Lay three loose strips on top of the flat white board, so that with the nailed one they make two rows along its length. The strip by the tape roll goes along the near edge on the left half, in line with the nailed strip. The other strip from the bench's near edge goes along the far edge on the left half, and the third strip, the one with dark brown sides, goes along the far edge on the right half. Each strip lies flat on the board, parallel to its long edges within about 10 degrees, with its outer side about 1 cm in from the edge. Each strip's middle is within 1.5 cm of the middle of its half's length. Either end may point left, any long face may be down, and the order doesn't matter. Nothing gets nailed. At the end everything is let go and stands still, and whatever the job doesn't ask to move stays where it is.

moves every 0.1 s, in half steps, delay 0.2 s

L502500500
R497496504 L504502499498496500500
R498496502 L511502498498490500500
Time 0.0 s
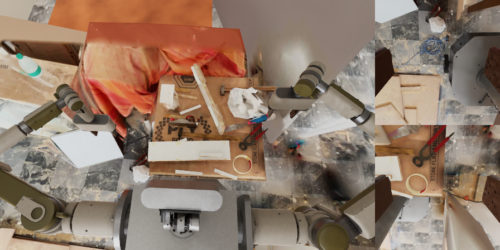C566 R594722359500600500600500498084 L402763355502600502600498495084

R498498502 L519500498498488500500
L525500499498486500500
L531500498498482500500
L535498497498480500500
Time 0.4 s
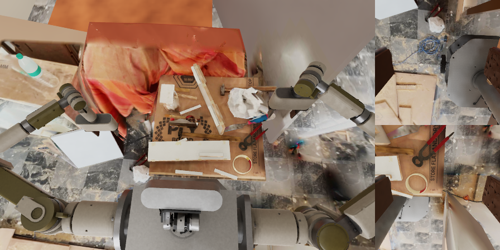C566 R594722359500600500600500498084 L407763355502600502600498506084

L540498495498478498500
L544498494498476498500
L549498491498474500500
L551498490498472500500
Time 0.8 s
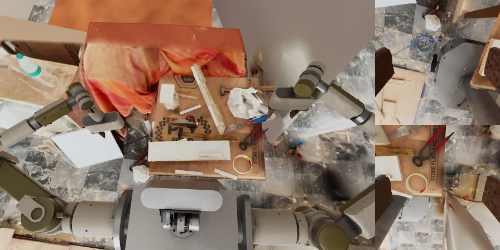C566 R594722359500600500600500498084 L414762354502600502598497522084

L551496490498470500500
L554496486498470500500
L554496484498470500500
L554496482496468501500
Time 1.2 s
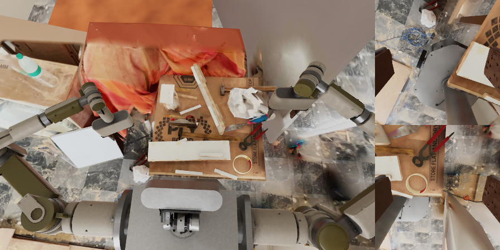C566 R594722359500600500600500498084 L427761352502600502589497546084

L555496480496468501500
L553498480498470500500
L551498479498470500500
L547496477498470502500
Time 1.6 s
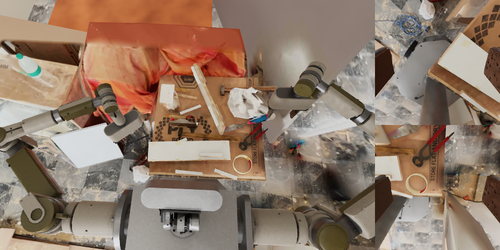C566 R594722359500600500600500498084 L437760348502600501577498564084

L546496474498470502500
L543498476500472500500
L539498477500474500500
L537498477498476502500
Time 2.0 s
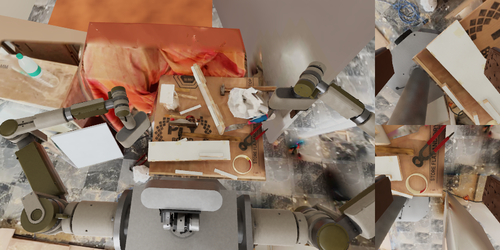C566 R594722359500600500600500498084 L448758342501600501557499582084

L533498478498478502500
L530498479500480500500
L524498482500482500500
L520500483498484502500
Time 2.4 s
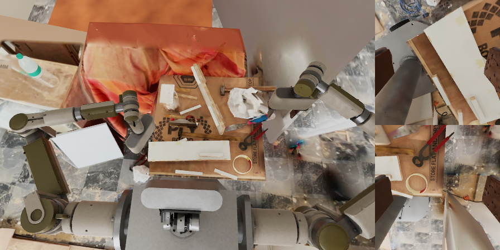C566 R594722359500600500600500498084 L455757338501600501543499590084

L517500487498488502500
L512500492500492500500
L505502495
L501502496
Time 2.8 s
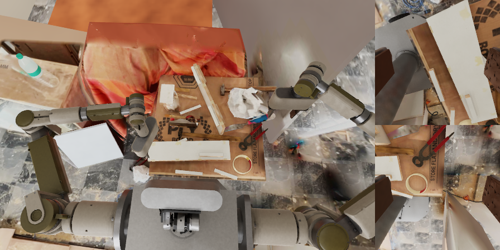C566 R594722359500600500600500498084 L458757335500600501536499593084

hold
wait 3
L509508504498498500500
L539522510498498498500
L577540515497500495500
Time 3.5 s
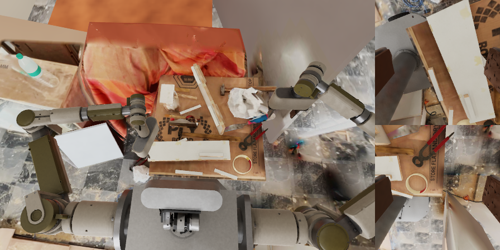C566 R594722359500600500600500498084 L458757335500600501536499593084

L614560512495500493500
L640574503496500491500
L663582487496502489500
L678586465496502489500
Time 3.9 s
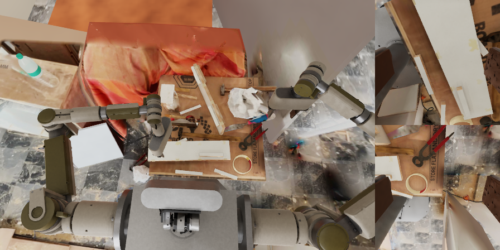C566 R594722359500600500600500498084 L485771339506600499535499594084

L682582446494500489500
L675572430494502489500
L657560425494502489500
L633544426494500491500
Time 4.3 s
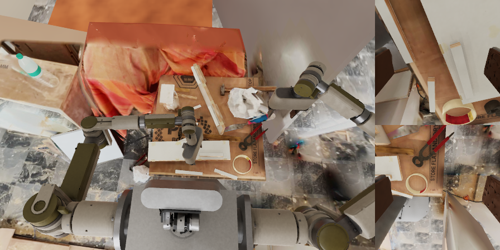C566 R594722359500600500600500498084 L518786330513599496535499594084

L600526436497500493500
L561514457
L522504482
L503502496
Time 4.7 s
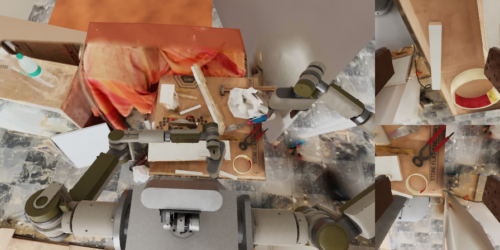C566 R594722359500600500600500498084 L540793317519598494535499594084

hold
hold
hold
L502510498498500500460
L504518499498500500460
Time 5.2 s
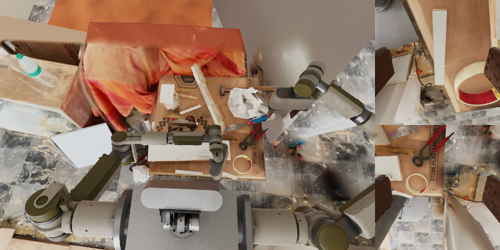C566 R594722359500600500600500498084 L540793317519598494535499594084

L504522499500500500481
L504522499
L502522498
L502520498
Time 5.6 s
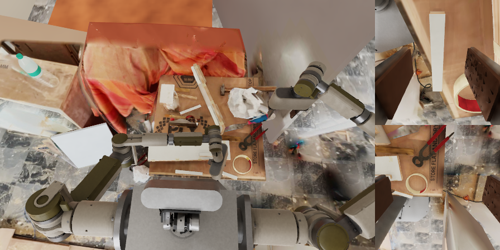C566 R594722359500600500600500498084 L541798318519598493534500594046

L504520499
L504522499
L505522497
L505522497
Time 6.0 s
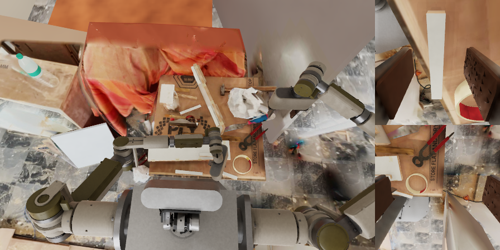C566 R594722359500600500600500498084 L542802318519598493534500594045

L502518498
L502516498
L502512498
L502510498
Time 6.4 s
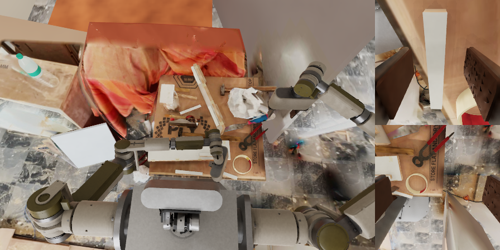C566 R594722359500600500600500498084 L542806318519598493534500594045

L500506498
L500504498
L500502500500498500463
L500502500500498500463
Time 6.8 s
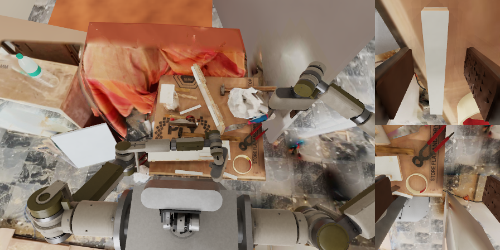C566 R594722359500600500600500498084 L543807317519598493534500594045

L500502500500500500484
L500500500500500500494
L500500500500500500494
L500500500500500500494
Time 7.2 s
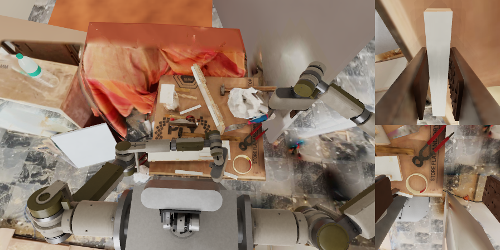C566 R594722359500600500600500498084 L543807317519598494534500594015

L500494500
L500486500
L500472500
L500462502
L500458502
L500454500
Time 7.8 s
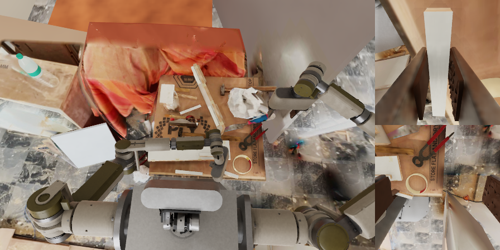C566 R594722359500600500600500498084 L543802317519598493534500594015

L487438506
L473422511
L481454513
L497490507
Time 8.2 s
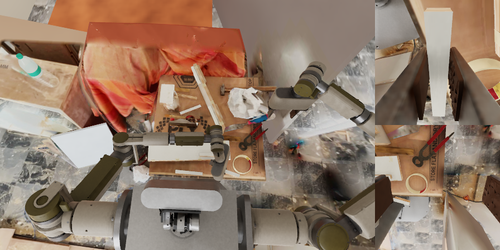C566 R594722359500600500600500498084 L541789317520598493534500594015

hold
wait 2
L491502506
L465508524500494500490
L430514544500488500490
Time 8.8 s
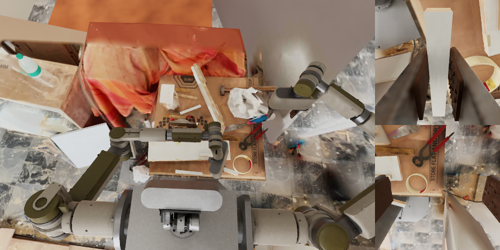C566 R594722359500600500600500498084 L538788319520598494533500594015

L399520558500484500490
L374520563500482500490
L356518562500480500490
L341514555500476502490
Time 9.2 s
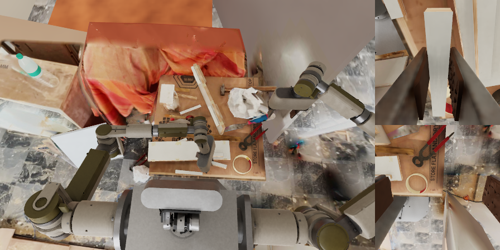C566 R594722359500600500600500498084 L516791331520598496522500597015

L339508540500476502490
L348504528500478500490
L361498512500480500490
L383496504500482500490
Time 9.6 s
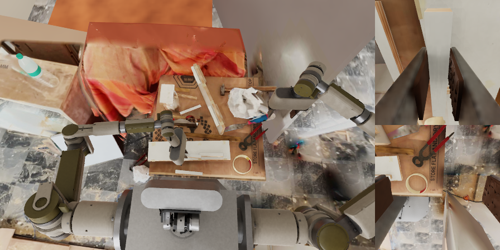C566 R594722359500600500600500498084 L488793337521598499508500600015

L413494497500486500490
L448496496500492502490
L480500500
hold
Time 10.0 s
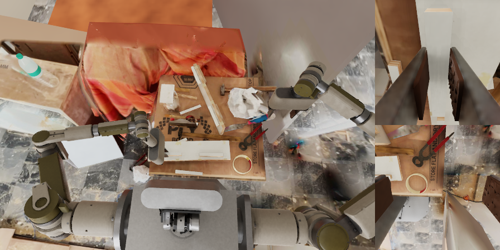C566 R594722359500600500600500498084 L468792337520598501498500600015

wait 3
L502508498
L503514496
L501518496
L500518498
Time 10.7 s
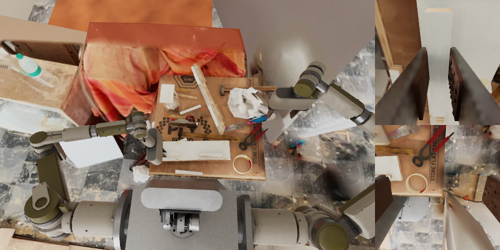C566 R594722359500600500600500498084 L468793337520598501498500600015

L500516500
L500516500
L500514500
L500510500
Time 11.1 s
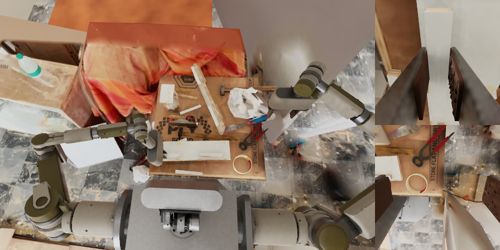C566 R594722359500600500600500498084 L468797337520598501498500600015

L500506500
L500504498
L500502500500500500530
L500502500500500500530
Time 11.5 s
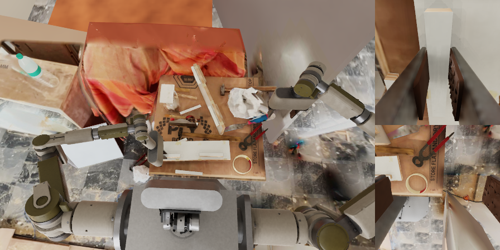C566 R594722359500600500600500498084 L468798337520598501498500600015

L500500500500500498515
hold
hold
hold
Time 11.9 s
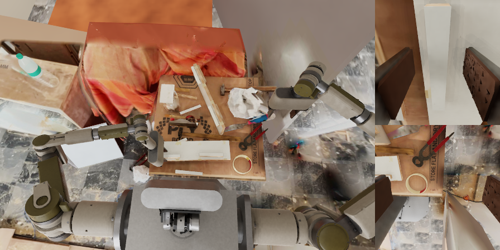C566 R594722359500600500600500498084 L469798337521598501498500600044

L500494500
L500486500
L500474500
L500462500
L502454502
L502454502
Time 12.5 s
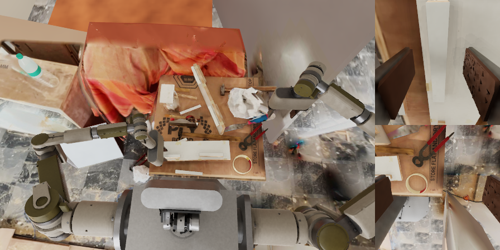C566 R594722359500600500600500498084 L469792337521598501498500600044

L500472502
L500494502
hold
hold
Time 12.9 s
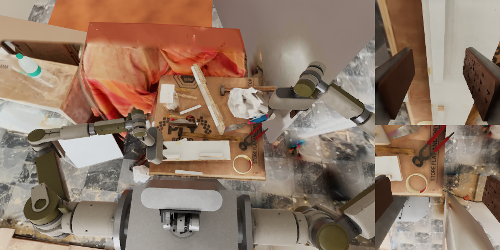C566 R594722359500600500600500498084 L469787337521598501498499600044

hold
L509504496500502502500
L529514485498504508500
L557524470498506512500
L582526457497510516500
L597522441499512518500
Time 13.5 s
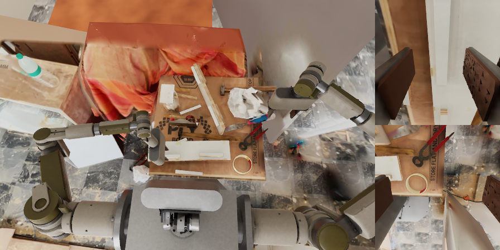C566 R594722359500600500600500498084 L474790334516599500500500600044

L602514436501512515500
L599506432502510513500
L579498440502508511500
L551496459503506507500
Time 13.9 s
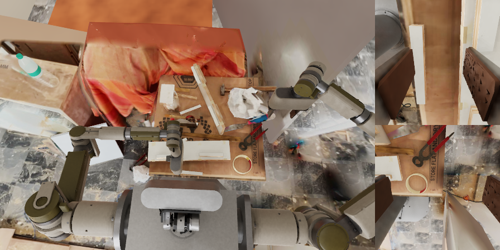C566 R594722359500600500600500498084 L494794322503600499507500600044

L521498484
L507498495
hold
hold
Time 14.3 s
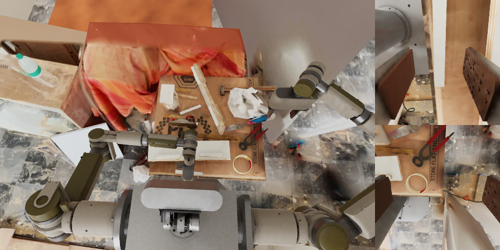C566 R594722359500600500600500498084 L500793317500600501510499600044

hold
L498510500
L498520502
L498522500
L498522500
L498520500
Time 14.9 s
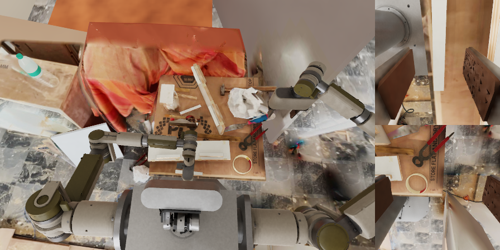C566 R594722359500600500600500498084 L500796317500600501509499600044

L498520500
L498522500
L498522500
L498522500
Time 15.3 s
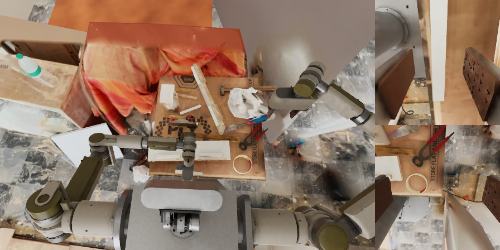C566 R594722359500600500600500498084 L499800317499600501509499600044

L500520498
L500518498
L500516500
L500514500
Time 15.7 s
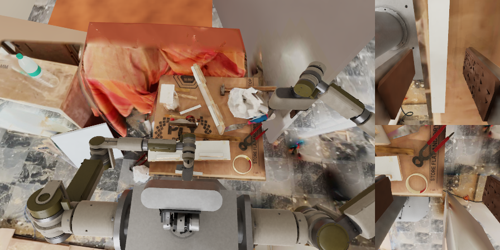C566 R594722359500600500600500498084 L499805317499600501509499600044

L500510500
L500506498
L500504500
L500504500500500498464
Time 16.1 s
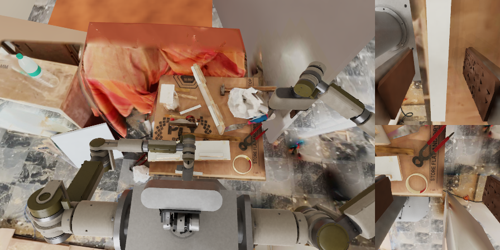C566 R594722359500600500600500498084 L499807317499600501509499600044

L500502500500500498464
L500500500500500500485
L500500500500500500494
L500500500500500500494
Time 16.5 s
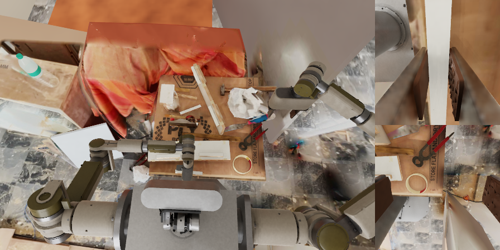C566 R594722359500600500600500498084 L499808318500600501509499600015

L500500500500500500494
L500492500
L500486500
L500474500
L500462500
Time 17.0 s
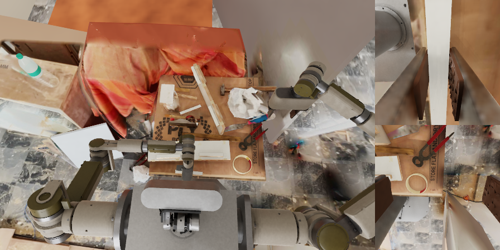C566 R594722359500600500600500498084 L499806317500600501509499600015

L502434502
L502412502
L501444504
L499486504
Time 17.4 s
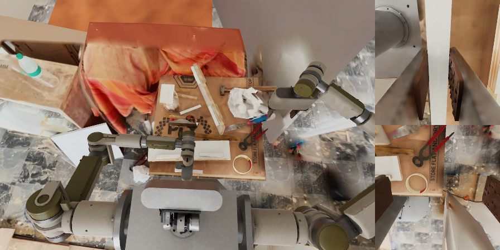C566 R594722359500600500600500498084 L499793317500600500508500600015

hold
hold
L486504522500498502490
L449510576497494504490
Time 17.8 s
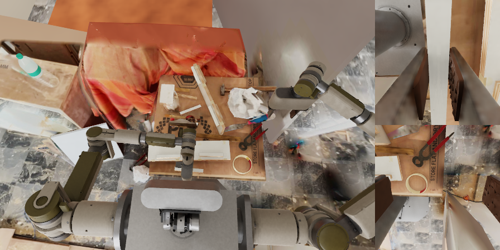C566 R594722359500600500600500498084 L499791317501600501509499600015

L407512635500488502490
L378504666502484500490
L379494650502484500490
L413492601502486498490
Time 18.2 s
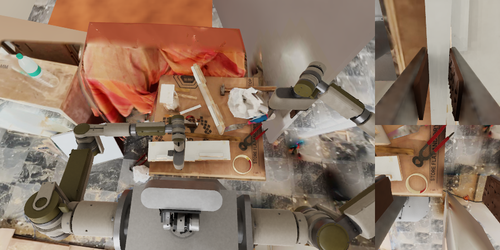C566 R594722359500600500600500498084 L483793340499600500504500600015

L463494542500494498490
L492498509
hold
hold
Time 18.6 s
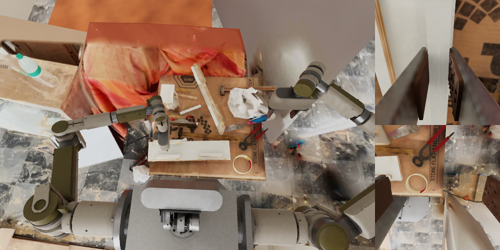C566 R594722359500600500600500498084 L471792354500600500497500600015

hold
L502508498
L504518499
L502522498
L500520500
L500518500
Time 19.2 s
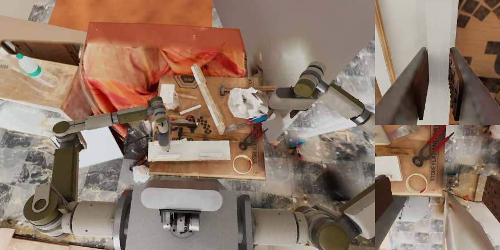C566 R594722359500600500600500498084 L472794353500600500498500600015

L500516498
L500512500
L500510500
L500506500
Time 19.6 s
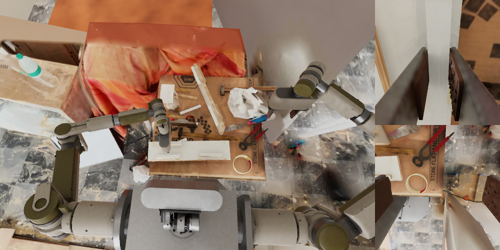C566 R594722359500600500600500498084 L472798353500600500497500600015

L500504500
L500502500500500500530
L500502500500500500530
L500500500500500500515
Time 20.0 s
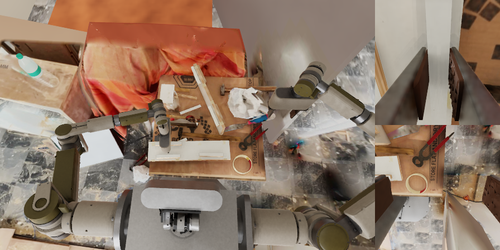C566 R594722359500600500600500498084 L472799353500600500497500600029

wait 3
L500494500
L500486500
L500472500
L500462500
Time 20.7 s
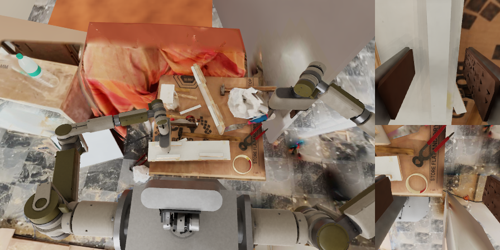C566 R594722359500600500600500498084 L472798354500600500497500600044

L500456502
L500454502
L500472502
L500492502
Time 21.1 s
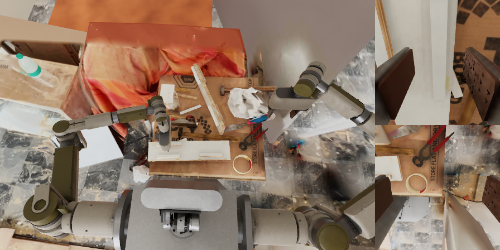C566 R594722359500600500600500498084 L473789353500600500498500600044

hold
hold
L506470481
L509412434
L496378404
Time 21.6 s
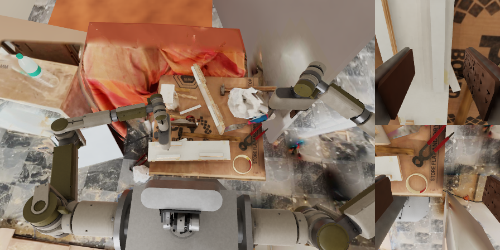C566 R594722359500600500600500498084 L473786352500600500497500600044

L487404418
L490460468
L499492496
hold
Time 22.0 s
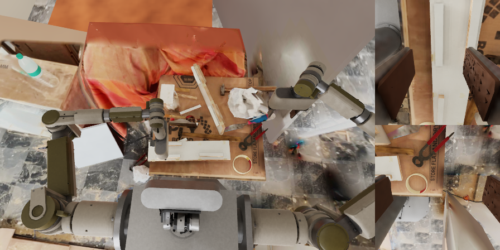C566 R594722359500600500600500498084 L472767336501600500498500600044

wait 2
R497502506500502500500
R485508524500510500500
R468518549502518500500
R452530570502524500500
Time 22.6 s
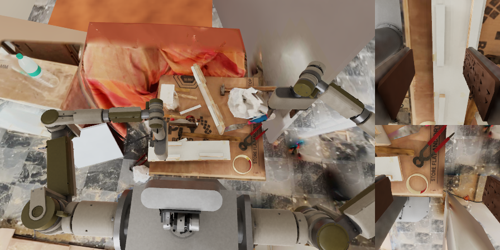C566 R591723362500600501600501492084 L472767336501600500498500600044

R437542585502532502500
R418556596504538503500
R403570601504542501500
R387586598502542502500
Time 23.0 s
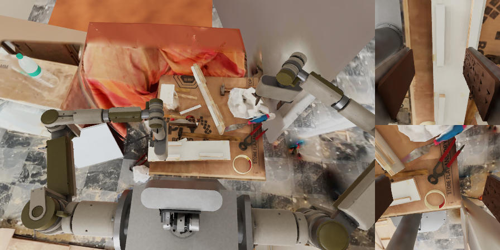C566 R577732382499600504594503466084 L472767336501600500498500600044

R373598589501544504500
R363606577503546505500
R356610562503544505500
R357612544501542504500
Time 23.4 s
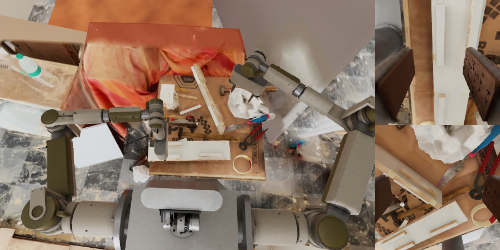C566 R550752401498600508576507435084 L472767336501600500498500600044

R355608523501540504500
R360604509501538506500
R375592494501532506500
R390578487501528504500
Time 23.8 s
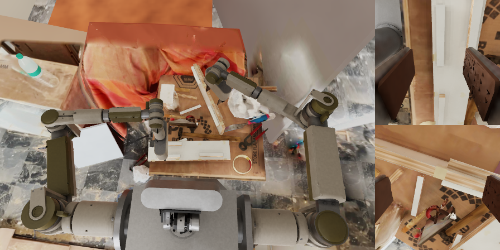C566 R521774407496599511551511415084 L472767336501600500498500600044

R407564484501524504500
R432544483501516504500
R460524486500508502500
R485510495
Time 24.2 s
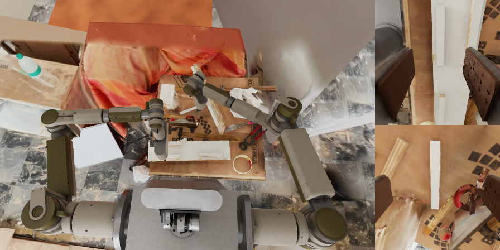C566 R505786405495599513537513408084 L472767336501600500498500600044

R496502499
hold
hold
hold
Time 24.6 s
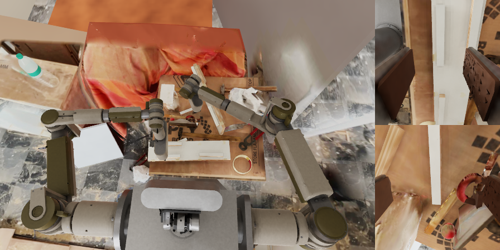C566 R504787405495599512536513408084 L472767336501600500498500600044

R500510502500500500460
R499520504502498500460
R500526502502498500465
R502524502500500500480
R503524505500500500492
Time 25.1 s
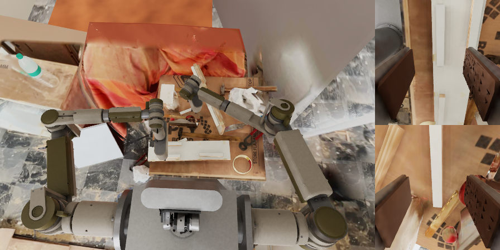C566 R503790405495599513537514408036 L472767336501600500498500600044

R499524504
R499524504502498502500
R499524504
R503526505
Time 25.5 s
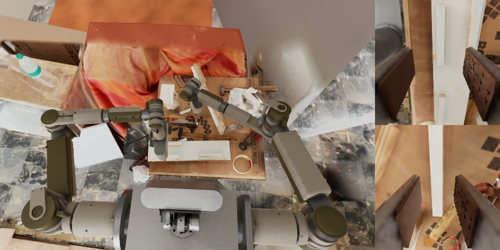C566 R503795406494599514537515408029 L472767336501600500498500600044

R503526505502500500500
R500526502
R502524502
R499524504
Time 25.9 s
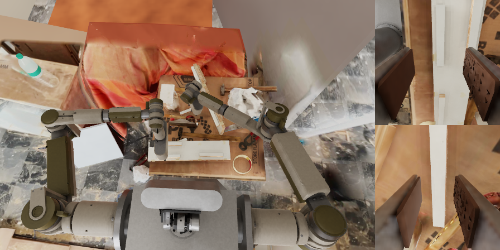C566 R504801408493599515537517409029 L472767336501600500498500600044

R497524504
R498520502
R498516500
R498514500
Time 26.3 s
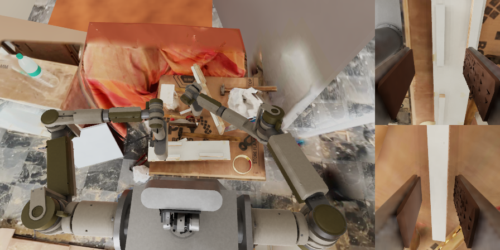C566 R504805408493599515537517409029 L472767336501600500498500600044

R500510502
R500506502
R498504500
R498502498500498500479
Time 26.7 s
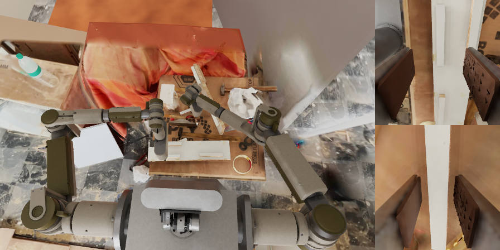C566 R504807409494599515537517409029 L472767336501600500498500600044

R500502500500498500479
R500502500500500500492
R498500500500500500492
R500500500500500500492
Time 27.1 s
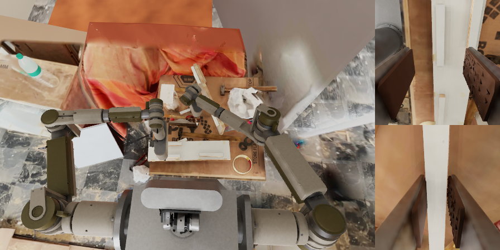C566 R503807409493599515538517409017 L472767336501600500498500600044

R500494498
R500486500
R502472500
R502460500
R502434502
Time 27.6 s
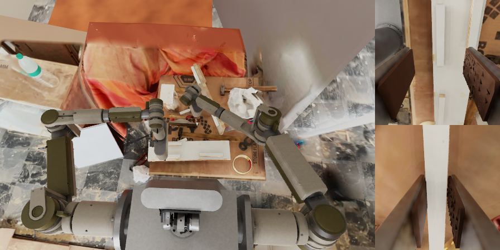C566 R503805408493599515538516409017 L472767336501600500498500600044

R502412502
R501442506
R501486506
hold
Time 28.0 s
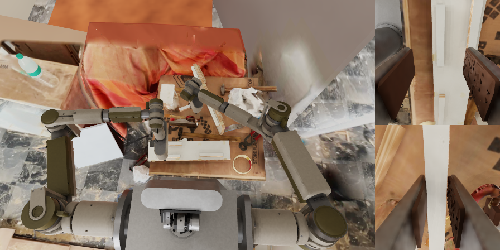C566 R503791409494599516538517409017 L472767336501600500498500600044

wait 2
R501498496
R503496484498504500490
R506496471498508500490
R510494457496510501490
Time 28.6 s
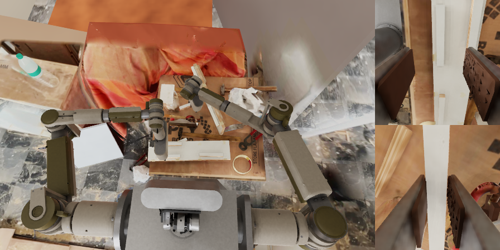C566 R503791406494599515536516408017 L472767336501600500498500600044

R517490442494512501490
R524486431494514499490
R530484420496516499490
R537482413496516499490
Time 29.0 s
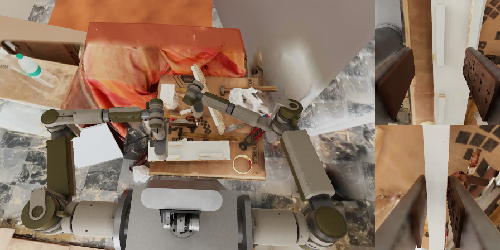C566 R507788392495599511526512404017 L472767336501600500498500600044

R544480409496516499490
R549478406496518497490
R551476406498518498490
R550476412500516498490
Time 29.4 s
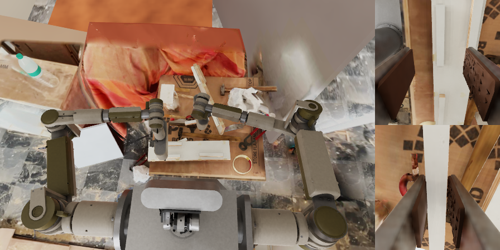C566 R516783372498600509513509401017 L472767336501600500498500600044

R545480423500512498490
R539484436500510500490
R532486451500508500490
R519492473
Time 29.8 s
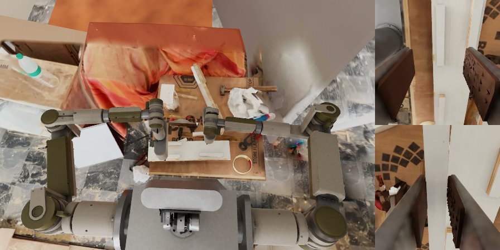C566 R524780358499600510504510401017 L472767336501600500498500600044

R506498491
hold
hold
hold
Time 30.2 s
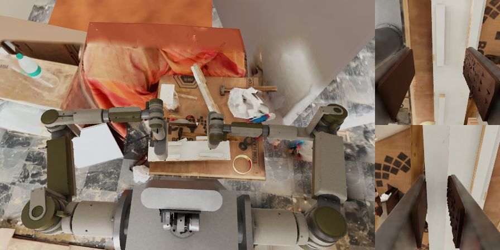C566 R526779354500600510503510400017 L472767336501600500498500600044

hold
R500510500
R500520500
R500524500
R500524500
R500524498
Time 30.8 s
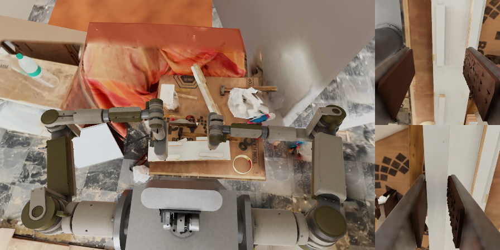C566 R527782354500600510502510401017 L472767336501600500498500600044

R500526498
R498526500500502500490
R500526500
R500524498
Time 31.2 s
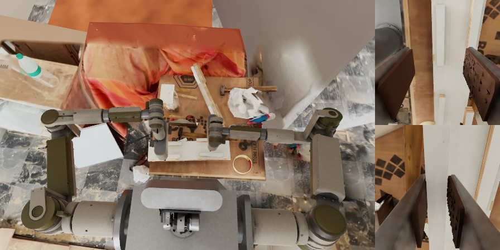C566 R527787354500600510502510401017 L472767336501600500498500600044

R500524498
R500524500
R498526500
R498524498
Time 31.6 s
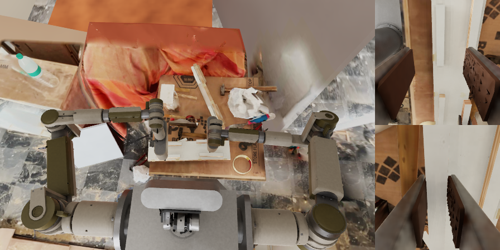C566 R527792354500600510501510400017 L472767336501600500498500600044

R500526498
R500522500
R500518498
R500512498
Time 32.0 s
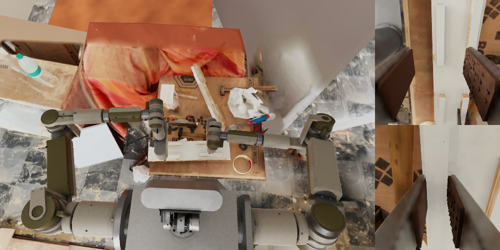C566 R527797354500600510501510400016 L472767336501600500498500600044

R500510500
R498508500
R500504500
R500502500500500500519
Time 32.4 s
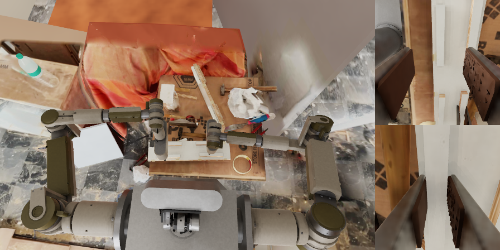C566 R527799354500600510501510400016 L472767336501600500498500600044

R500500500500500500519
R498500500500500500507
hold
hold
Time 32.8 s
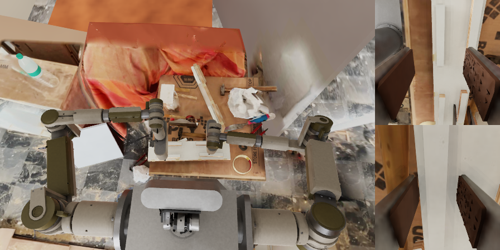C566 R527800354500600510501510400034 L472767336501600500498500600044

hold
R500494500
R500486500
R500472500
R500460500
R500456502500500500510
R501452504500500500510
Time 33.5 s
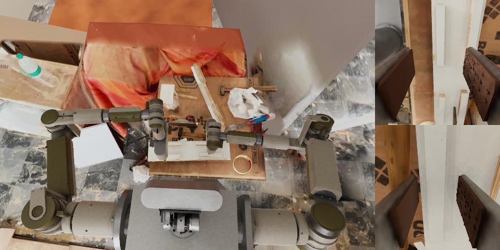C566 R526795354500600510501510400034 L472767336501600500498500600044

R501472504
R500492502
hold
hold
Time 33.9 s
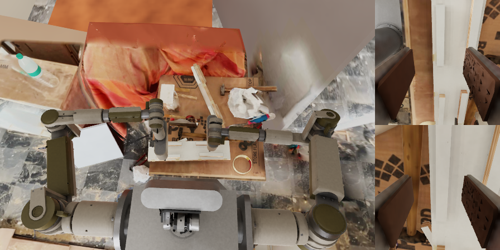C566 R526788355500600510502510401044 L472767336501600500498500600044

R500490502
R502466502494500499500
R501438504490500500500
R501422506490500500500
R500424502490500500500
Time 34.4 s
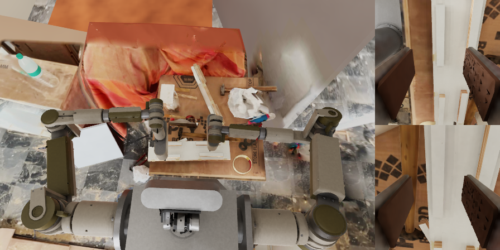C566 R527782354500600505501505400044 L472767336501600500498500600044

R498446502494500501500
R499478504
R500494502
hold
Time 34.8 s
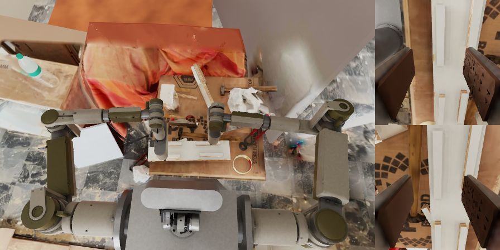C566 R527771354500600500501500400044 L472767336501600500498500600044

hold
hold
hold
hold
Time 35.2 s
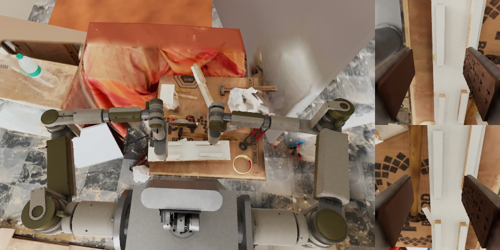C566 R527771354500600500501500400044 L472767336501600500498500600044

hold
hold
hold
hold
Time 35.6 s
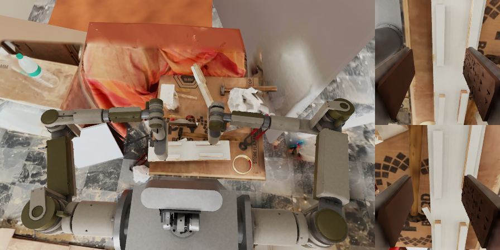C566 R527771354500600500501500400044 L472767336501600500498500600044

hold
hold
hold
hold
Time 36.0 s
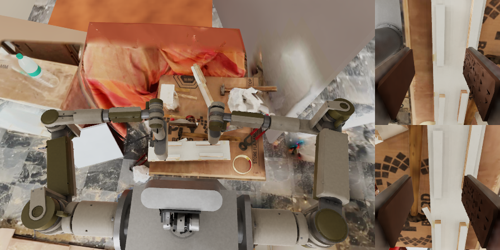C566 R526771354500600500501500400044 L472767336501600500498500600044

done
